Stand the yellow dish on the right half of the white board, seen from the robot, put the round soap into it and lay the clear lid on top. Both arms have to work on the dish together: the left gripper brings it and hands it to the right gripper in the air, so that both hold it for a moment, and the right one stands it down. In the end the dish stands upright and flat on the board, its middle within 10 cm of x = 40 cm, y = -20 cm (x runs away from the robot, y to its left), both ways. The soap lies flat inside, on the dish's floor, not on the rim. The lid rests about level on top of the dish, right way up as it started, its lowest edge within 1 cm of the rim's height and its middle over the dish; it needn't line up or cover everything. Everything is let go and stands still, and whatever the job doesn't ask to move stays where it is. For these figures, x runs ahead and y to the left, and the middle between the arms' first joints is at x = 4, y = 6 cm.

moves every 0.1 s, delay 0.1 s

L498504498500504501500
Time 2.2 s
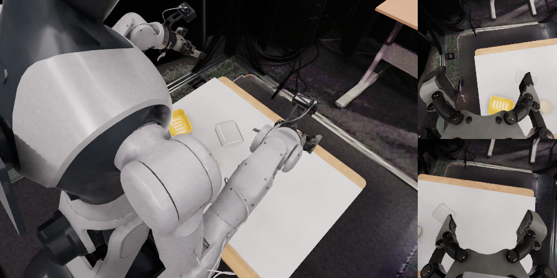C556 R566674379547561564579503439121e486666286 L486665468568556547557500418121e389661394

L496509496500508502500
L490520494499516505500
L486527490499523507500
L481531492500525508500
L482532490499526508500
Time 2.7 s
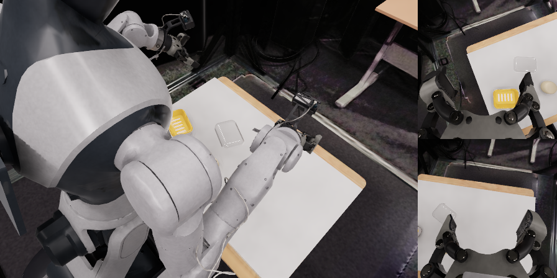C556 R566674379547561564579503439121e486666286 L483674463576562521526502403121e382659400

L481533490499526508500
L482533491499527508500
L483532490500527508500
L484532490500527508500e486475543
L484532489502528507500e484467549
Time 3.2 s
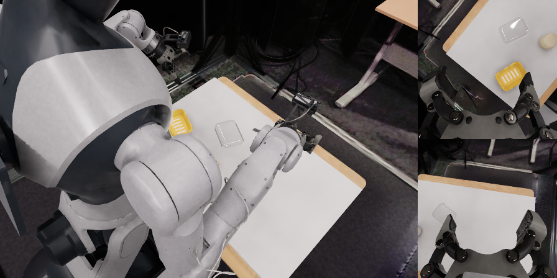C556 R566674379547561564579503439121e486666286 L475689456569571484476501403121e373649417

L481533490504528508500
L481534488505528508500
L478535489506529509500e507437562
L477535489506529509500e522448550
L478534491507530508500e531461538
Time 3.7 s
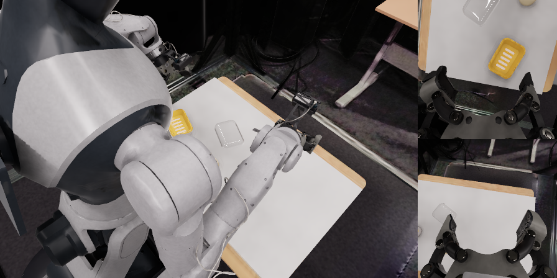C556 R566674379547561564579503439121e486666286 L468704449547579460433503426121e372628442

L478534492507530507500e535473529
L479531493506529507500
L487522495505520505500
L495513496503512503500
L497506498501506501500e511495505
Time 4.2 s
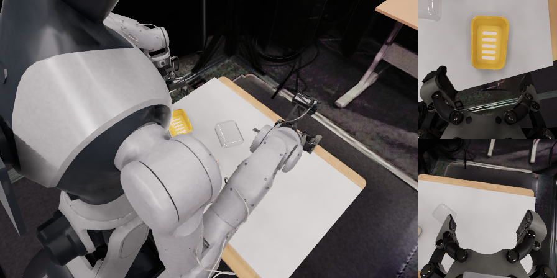C556 R566674379547561564579503439121e486666286 L460717445521586454409501459121e384619452

L499502500e506495504
hold
hold
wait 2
L501508499
L503515497
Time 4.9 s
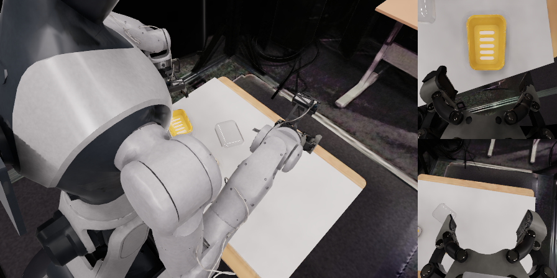C556 R566674379547561564579503439121e486666286 L460718445521586454408501460121e388619453

L504529491
L505539488e525514497
L503538487e525513497
L501531491
L502519495
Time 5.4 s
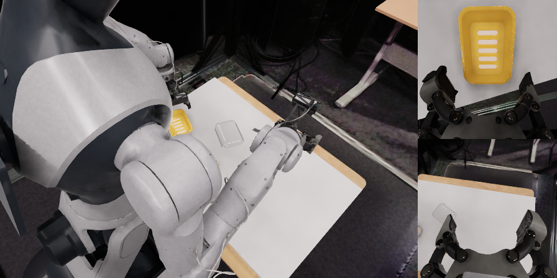C556 R566674379547561564579503439121e486666286 L463734442521586454408501461121e395624452

L500513495
L500506498500500501460
L500502498500500501460
L500501498499500500460
L500500498499501500463
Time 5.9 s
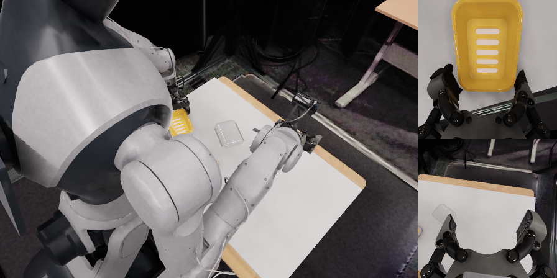C556 R566674379547561564579503439121e486666286 L463737441520586453408500460104e398627450

L500501499500501500463
L500501499500500500463
hold
hold
hold
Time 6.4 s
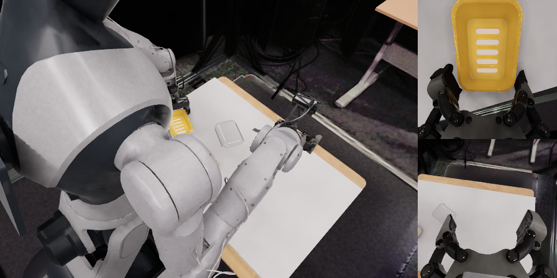C556 R566674379547561564579503439121e486666285 L463737441520586453408500461104e397626451

hold
R495504501500496500500 L500493499
R490508503501491500500 L500485499
R481518504501483500500 L505471497
R473525505500476499500 L511462497
R469531504500472499500 L526466488500498499490e501484508
R468531504500471500500 L536474482500496499490e513490506
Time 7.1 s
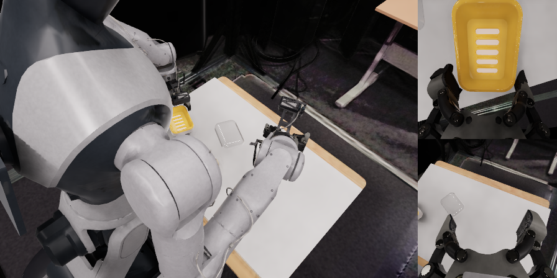C556 R554682383522558578595503470121e489664278 L467725438520586454409499459104e396623452

R468532504500471500500 L543481475500497499490
R467531506500470499500 L546484472500497499490
R467531507501470499500 L548486471500497499490
R468530507501470499500 L549486471500497498490
R470529507500472500500e542489503 L549489471499497498490e537501495
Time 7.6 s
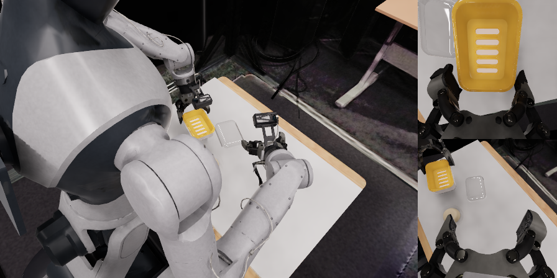C556 R536697386479556580597502525121e501660274 L488719424523587456412500453104e407623451

R471527508501473500500e557479501 L549492472499496499490e540501493
R480522503500479498500 L545494475501497500490
R489517499498486498500 L544494475500497500490
R496507500499493499500e525486501 L534494481500497499490
R500503499e519487497 L524495488
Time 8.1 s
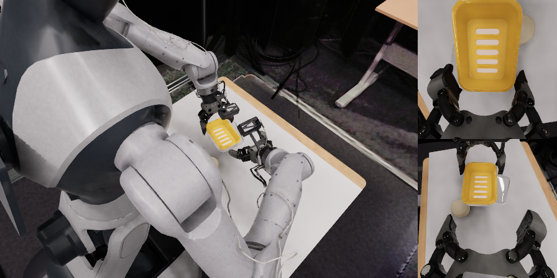C556 R526705389455555570585501553121e517654275 L510716411527586457415500448104e422626447

R502501498 L511497496
L505497499
L502497502
L502498502
L502498502
L502498502
L501498501
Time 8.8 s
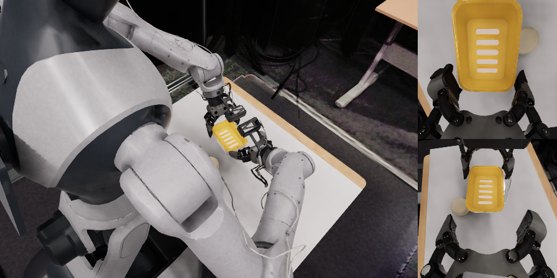C556 R526706389455556570584501554121e521651275 L512716410527586457415500447104e426626446

hold
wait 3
R497504503
R493509506500501500500
R487516512500502500500
R482521515e504501509
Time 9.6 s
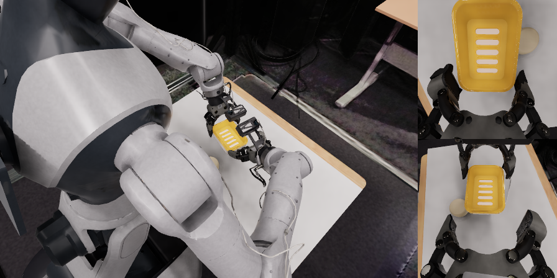C556 R525709391457556571585500552121e521652277 L512716410527586457415500447104e425626446

R481519517500501501500e508499511
R487517514
R493510512
R493506509
R497503505500500500460e506497504
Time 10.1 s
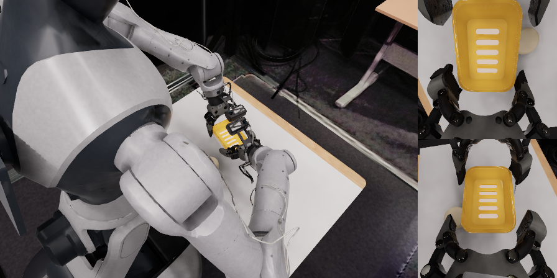C556 R519716398457556571586500551121e521653281 L512716410527586457415500447104e425626446

R499502502500500500460e507496501
R501501499499500500460
R500501498499500500462
R500502498500500500462
R500502499500500500462
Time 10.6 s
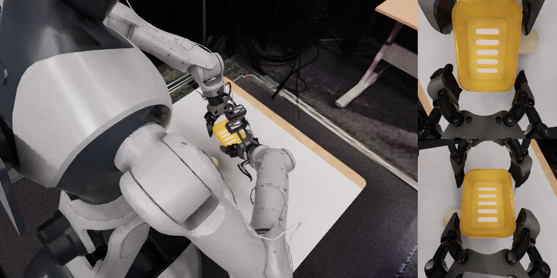C556 R518715399457555572586500551105e523653282 L512716410527586457415500447104e425626446

R500502499
R500502499
hold
hold
L500500500500500500518
L500500500500500500518
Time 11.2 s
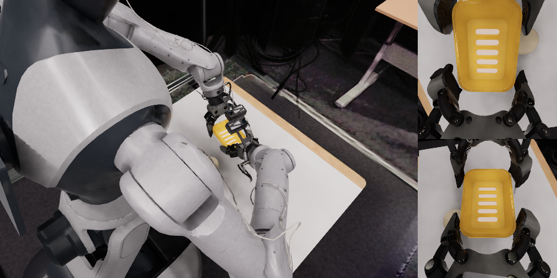C556 R518716399457555571586500551105e523653282 L512716410527586457415500447105e425626446

L500500500500500500516
R499497502
R499496502
R499497501
R500498501
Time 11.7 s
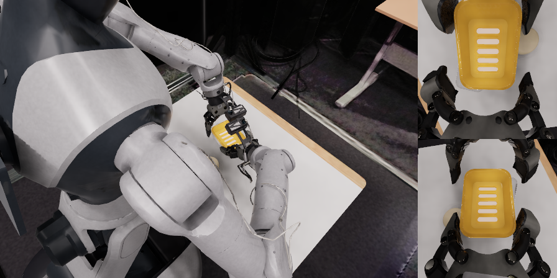C556 R518716398457556571586501551105e523652281 L512716410527586457415500447120e425626446

R506500494 L497495506
R511501488 L493489511
R524503473 L485479524499499500500
R533504463499499500490e518479481 L479472532498498499500
R541506455e521474480 L472472541496494496500
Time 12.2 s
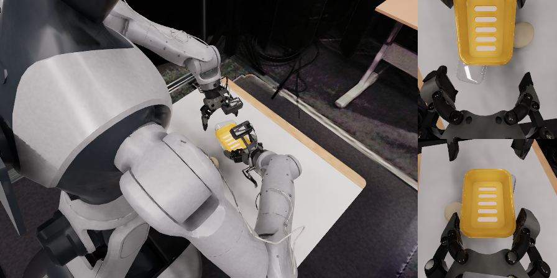C556 R525716390456554571585501552105e525649278 L507709418528585456416500446120e417622450

R543507453 L468474542494492494500
R543507452 L462480544493490493500e446480513
R542506453 L461482542491489492500e447481508
R540510455499500499490 L459484543491489493500
R538516456e514485502 L459484543491488493500
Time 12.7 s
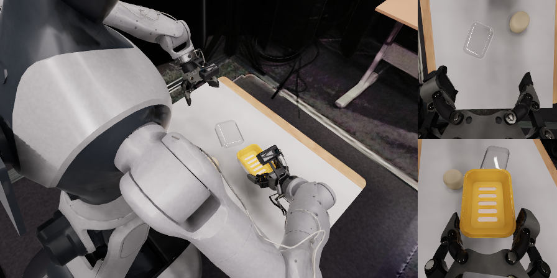C556 R545719368455555571585501553105e532640272 L490697439547573451426502432120e393613456

R530526462e513493513 L462484541491488493500
R526534466 L462485540491489494500
R516532479 L472490531494492496500
R509528490 L480494521497494497500
R503517499 L491497508498498498500
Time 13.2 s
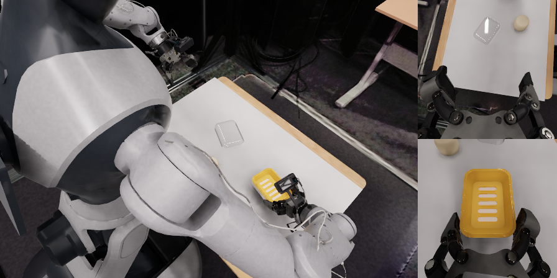C556 R555732353456556570585501553105e535640278 L475690455563561451438501421120e379608454

R501510501 L496501503
R500504502500499500514
R500502501500499500514 L500501498e502496502
R501500502501500500512 Le502496502
hold
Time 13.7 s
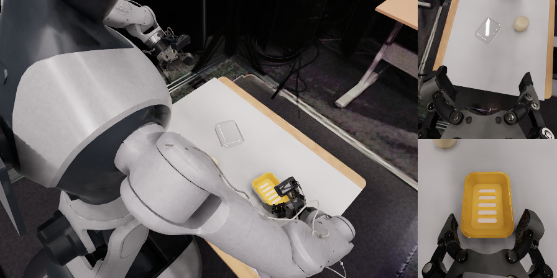C556 R555735353455555570585501553117e535642283 L474690456563561451438501421120e378607454

hold
hold
hold
hold
hold
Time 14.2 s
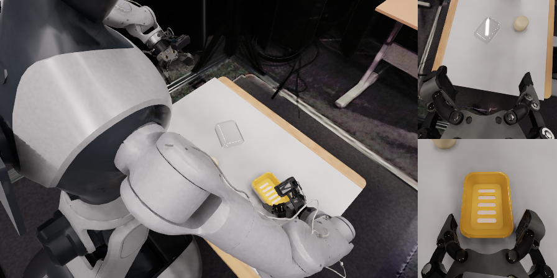C556 R555735353455555570585501553117e535642284 L474690456563561451439500421120e378607454

hold
hold
R500493500
R500485500
R494473502497502499500
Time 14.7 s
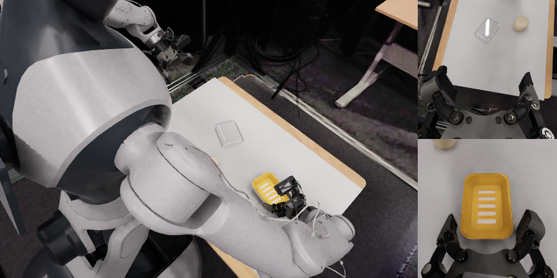C556 R555733354455555570585501553117e534640279 L474690456563560451439500421120e378606454

R488467504495505499500
R471469510491510499500
R459479514485515499500e495470458
R443483520480519499500e496473468
R434484521477521500500e496484480
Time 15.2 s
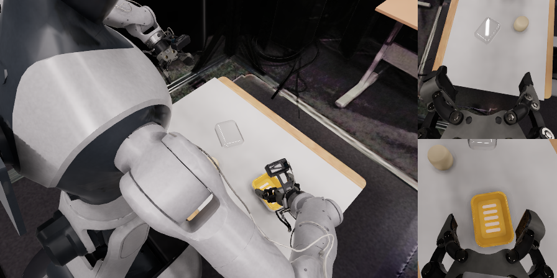C556 R546722361474570567594504533117e532634264 L474690456563560451439500421120e378606454

R427487522476522501500e493504494
R425488525478521501500
R429490529482520501489
R434494532483519501489
R438497532484517500485
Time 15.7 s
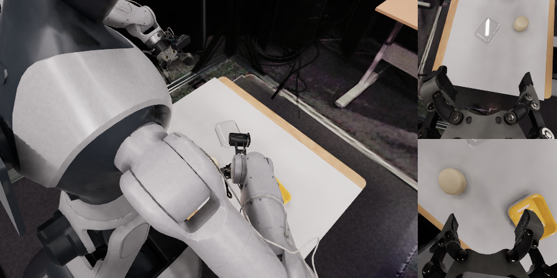C556 R517720369500593537599505489108e528641270 L474690456563560451439500421120e378606454

R441496534486516500491
R455497527490512501492
R469497521494507501500
R487499510497503500500
R494499505
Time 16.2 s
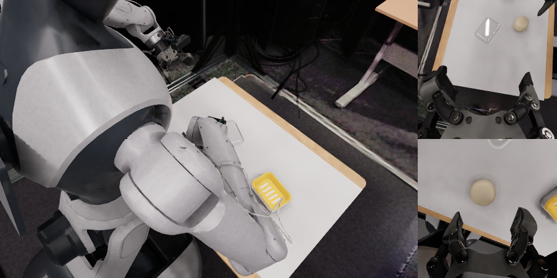C556 R499719379506598520595501470097e521655291 L474690456563560451439500421120e378606454

hold
hold
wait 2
R499507501
R499515503
R497529505
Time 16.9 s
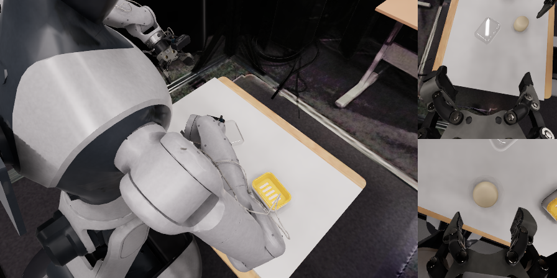C556 R499722380506598521595500469097e520657293 L474690456563560451439500421120e378606454

R496539506
R496538503
R497533502
R498521501
R498512500
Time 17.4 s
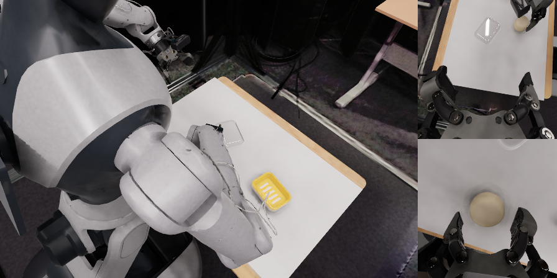C556 R498738382506598520595500469097e515659295 L474690456563560451439500421120e378606454

R499505501500500500460
R499502500500500500460
R499500500500500500460
R500500500500500500472
R500500500500500500472
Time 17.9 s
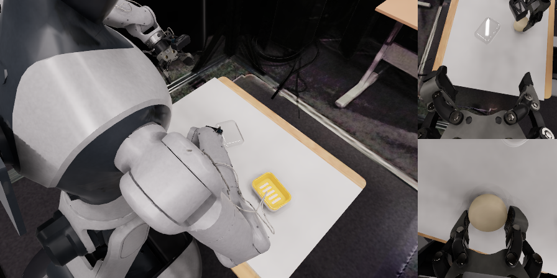C556 R498739382506598520595500469071e514660296 L474690456563560451439500421120e378606454

R500500500500500500472
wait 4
R500492500
R500484500
R504469500501501500490
R507459499501502500490
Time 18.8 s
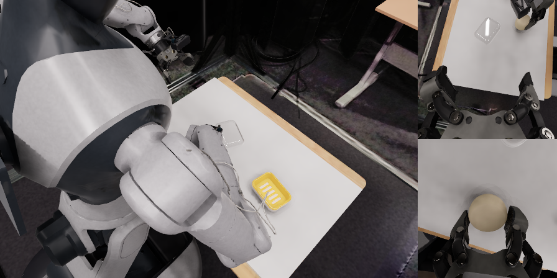C556 R498733381506598519595500469071e516659294 L474690456563560451439500421120e378606454

R523465493501507500490
R536476487501512499490
R549490477500517499490
R552498474500518500490
R557502471500520499490
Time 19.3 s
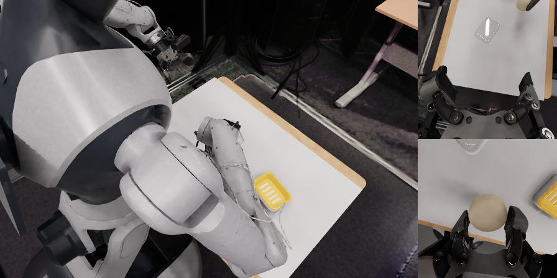C556 R514723375509598518586501449071e522654287 L474690456563560451439500421120e378606454

R556501471500520499490
R556501471500519499490
R556501471499519499490
R554501471499519499490e495497484
R552501473500519500490e493500488
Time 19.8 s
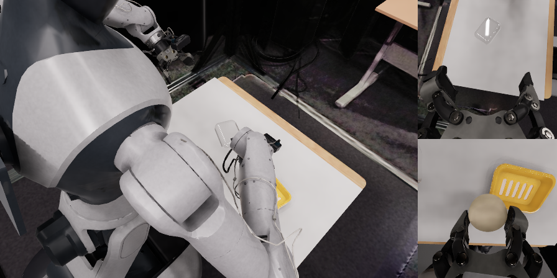C556 R541723362516598514565500424071e523650276 L474690456563560451439500421120e378606454

R537502480500514500490
R526501486500509500490
R511500494500504500490
R506499497
hold
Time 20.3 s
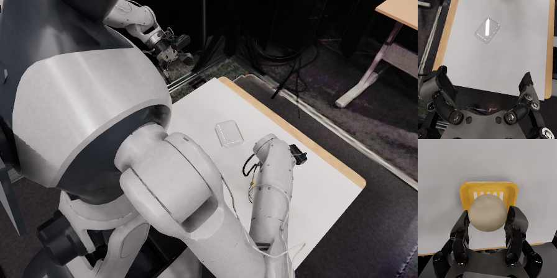C556 R552723356517598512553501415071e522650273 L474690456563560451439500421120e378606454

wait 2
R500505499
R499509499
R497520499
R497527500
R496528499
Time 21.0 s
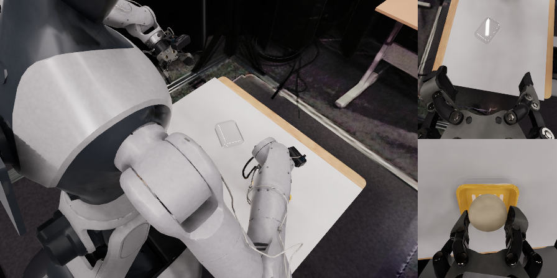C556 R553730356519598512553500415071e519652274 L474690456563560451439500421120e378606454

R497524499e483513508
R498516500e485511506
R497510500
R499504501500501501514
R500501500500501500511
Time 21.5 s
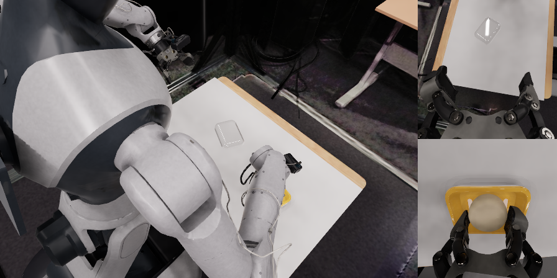C556 R552737355518598511553500415071e515655276 L474690456563560451439500421120e378606454

R500500501500500500508
hold
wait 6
R500492500
R500485500
R501471502501499499500
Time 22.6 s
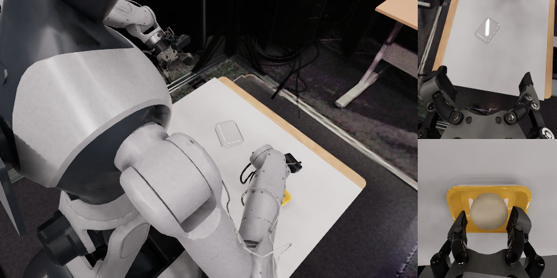C556 R551734355517598511553501415081e516655276 L474690456563560451439500421120e378606454

R500461504501498499500
R496465517503490498500
R491474528505482497500e505498504
R482488539506475497500e502503511
R478495547508472497500
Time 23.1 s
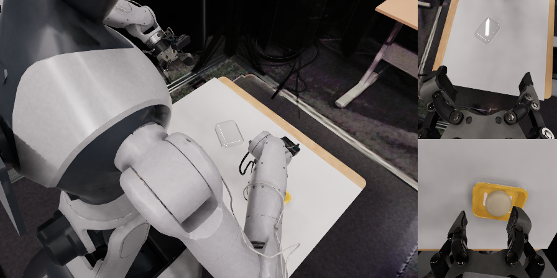C556 R547721365516596521572503430081e520653277 L474690456563560451439500421120e378606454

R476498551508470498500
R476498550508470498500
R477497551508470498510
R477498550508470500510
R478497551508470501520
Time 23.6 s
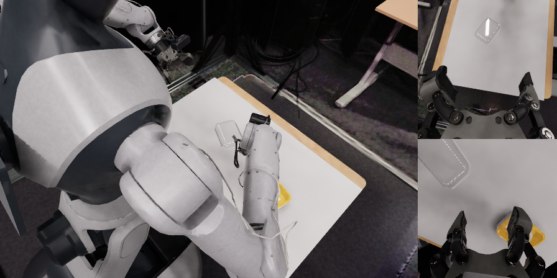C556 R535721390501592540598508480089e522654288 L474690456563560451439500421120e378606454

R478497550508471502515
R479497549508472502521
R480497547508473502513
R486497536505480501512
R491497525503487501506
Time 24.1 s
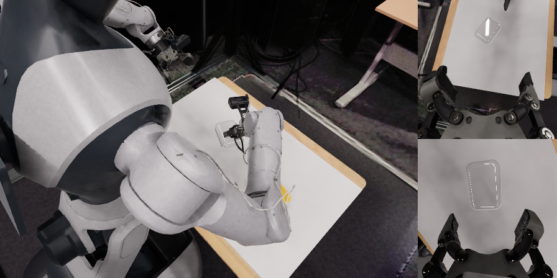C556 R524720412477586546595510529116e525653304 L474690456563560451439500421120e378606454

R496498513502494500500
R499500505
hold
hold
hold
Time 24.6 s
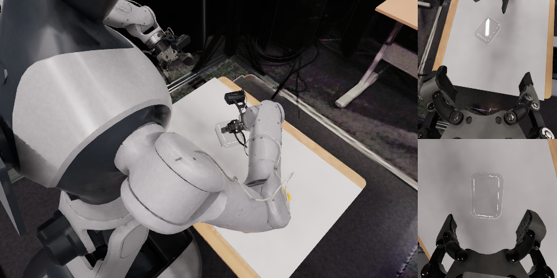C556 R523719416474585546593510534120e525652311 L474690456563560451439500421120e378606454

hold
R498505501
R495511503
R491523506
R488533509
R488534508
R490531507
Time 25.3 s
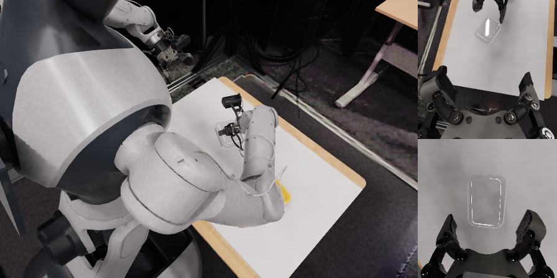C556 R520731419475585546594509534120e522653315 L474690456563560451439500421120e378606454

R495523506
R497516504
R498509503
R498506502
R499502502500500500460
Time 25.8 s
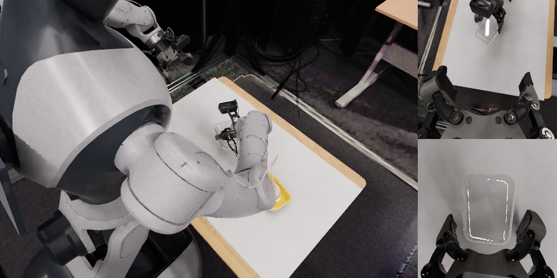C556 R518739421474585546593510534120e519653320 L474690456563560451439500421120e378606454

R500500501500500500460
R501499500500500500460
R500500500500500500471
R500500500500500500471
R500500500500500500471
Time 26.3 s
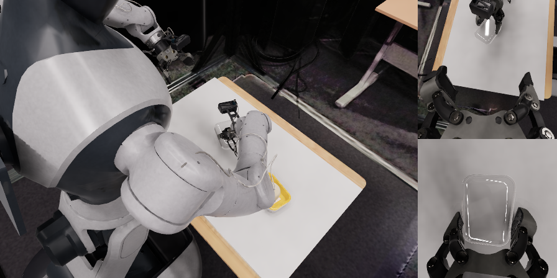C556 R518739421474585546594510534096e519653320 L474690456563560451439500421120e378606454

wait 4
R500499500
R500498500
R500489500
R501482499
R504470497
R506463492
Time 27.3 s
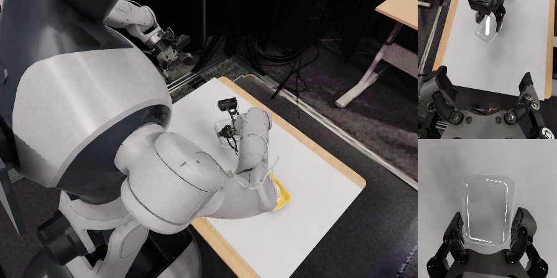C556 R518732420474585545593510534096e521653316 L474690456563560451439500421120e378606454

R514469479501498500490
R520479466501496500490
R527490453499495499490
R529494450499495499490
R530496448500495499490
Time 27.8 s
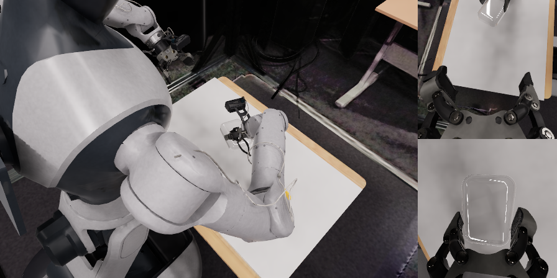C556 R526722404470585544590510542096e528650301 L474690456563560451439500421120e378606454

R530496448500495500490
R530497447499495500490
R530498448499495499490
R530500448500495499490
R530501447500495499490
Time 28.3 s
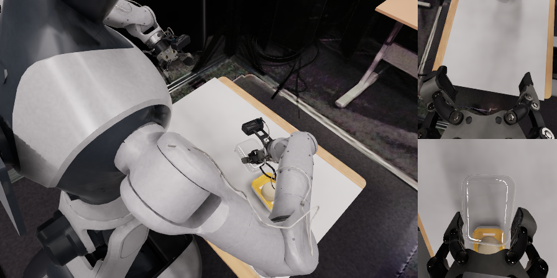C556 R540720380465584541585510552096e534643284 L474690456563560451439500421120e378606454

R529501449499496499490
R528501451499496500490e513472477
R520500464499497500490e515471485
R518501471498498498490
R509499488
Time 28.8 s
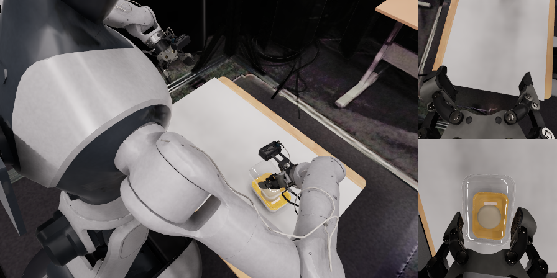C556 R550720360463585538581510558096e538633274 L474690456563560451439500421120e378606454

R504500495e504494500
Re504495501
hold
hold
hold
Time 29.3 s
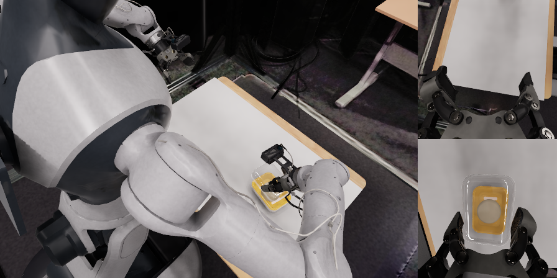C556 R551720359463585538581510558096e539631273 L474690456563560451439500421120e378606454

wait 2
R501504498
R502508496499500501490
R502516494
R501521495e504501510
R500520497e505499511
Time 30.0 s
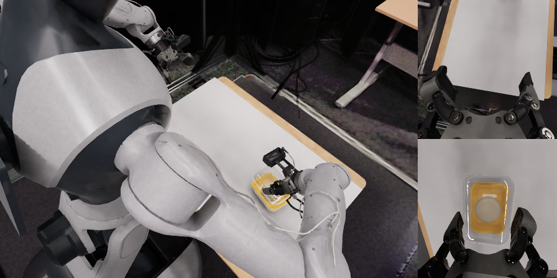C556 R552725357463585538581511557096e540632274 L474690456563560451439500421120e378606454

R501516498
R501509500
R499506501
R499503501e504496505
R498502501e505495504
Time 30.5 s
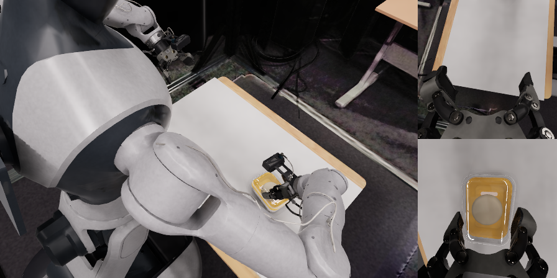C556 R552730357462585537581511557095e541632277 L474690456563560451439500421120e378606454

hold
hold
hold
hold
R501500500500500501520
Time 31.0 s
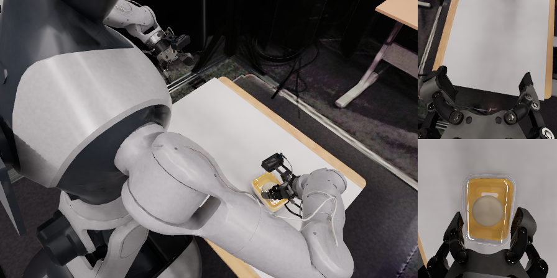C556 R552730357463585537581511557095e541631278 L474690456563560451439500421120e378606454

R501500500500500501520
R500500500500500500517
hold
hold
hold
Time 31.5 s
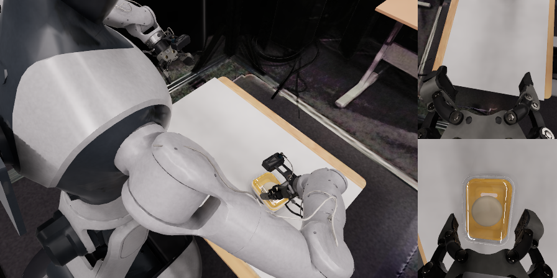C556 R553730357462585537581511557114e542631278 L474690456563560451439500421120e378606454

hold
R499495499
R499490500
R501479499
R503469500
R506463498e508475488
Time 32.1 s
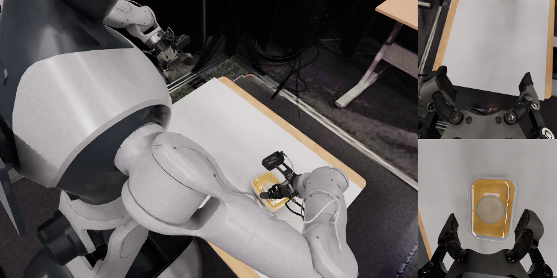C556 R552724356462585537581512557114e542627275 L474690456563560451439500421120e378606454

R506463496e507473488
R507473495
R505481497
R502491499
R502496500
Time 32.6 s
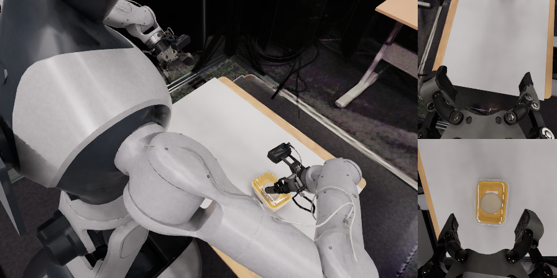C556 R554712355462585537581511557114e544620270 L474690456563560451439500421120e378606454

hold
hold
hold
hold
hold
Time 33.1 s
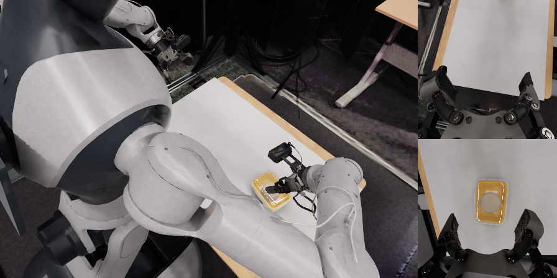C556 R554712355462585537581511557114e544619270 L474690456563560451439500421120e378606454

hold
hold
hold
hold
hold
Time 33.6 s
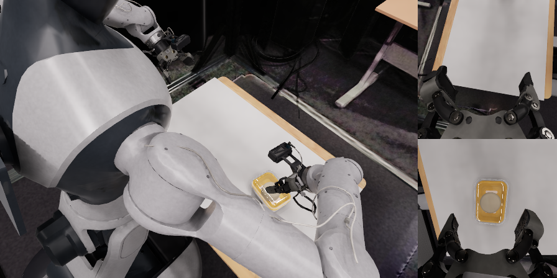C556 R554712355462585537581511557114e544619270 L474690456563560451439500421120e378606454

hold
hold
hold
hold
hold
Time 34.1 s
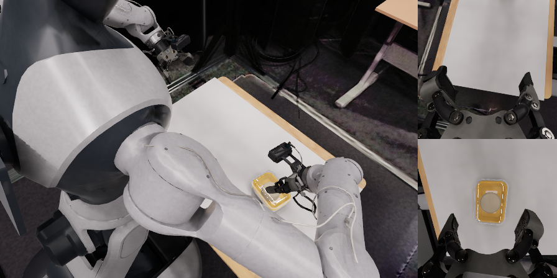C556 R554712355462585537581511557114e544619270 L474690456563560451439500421120e378606454

done
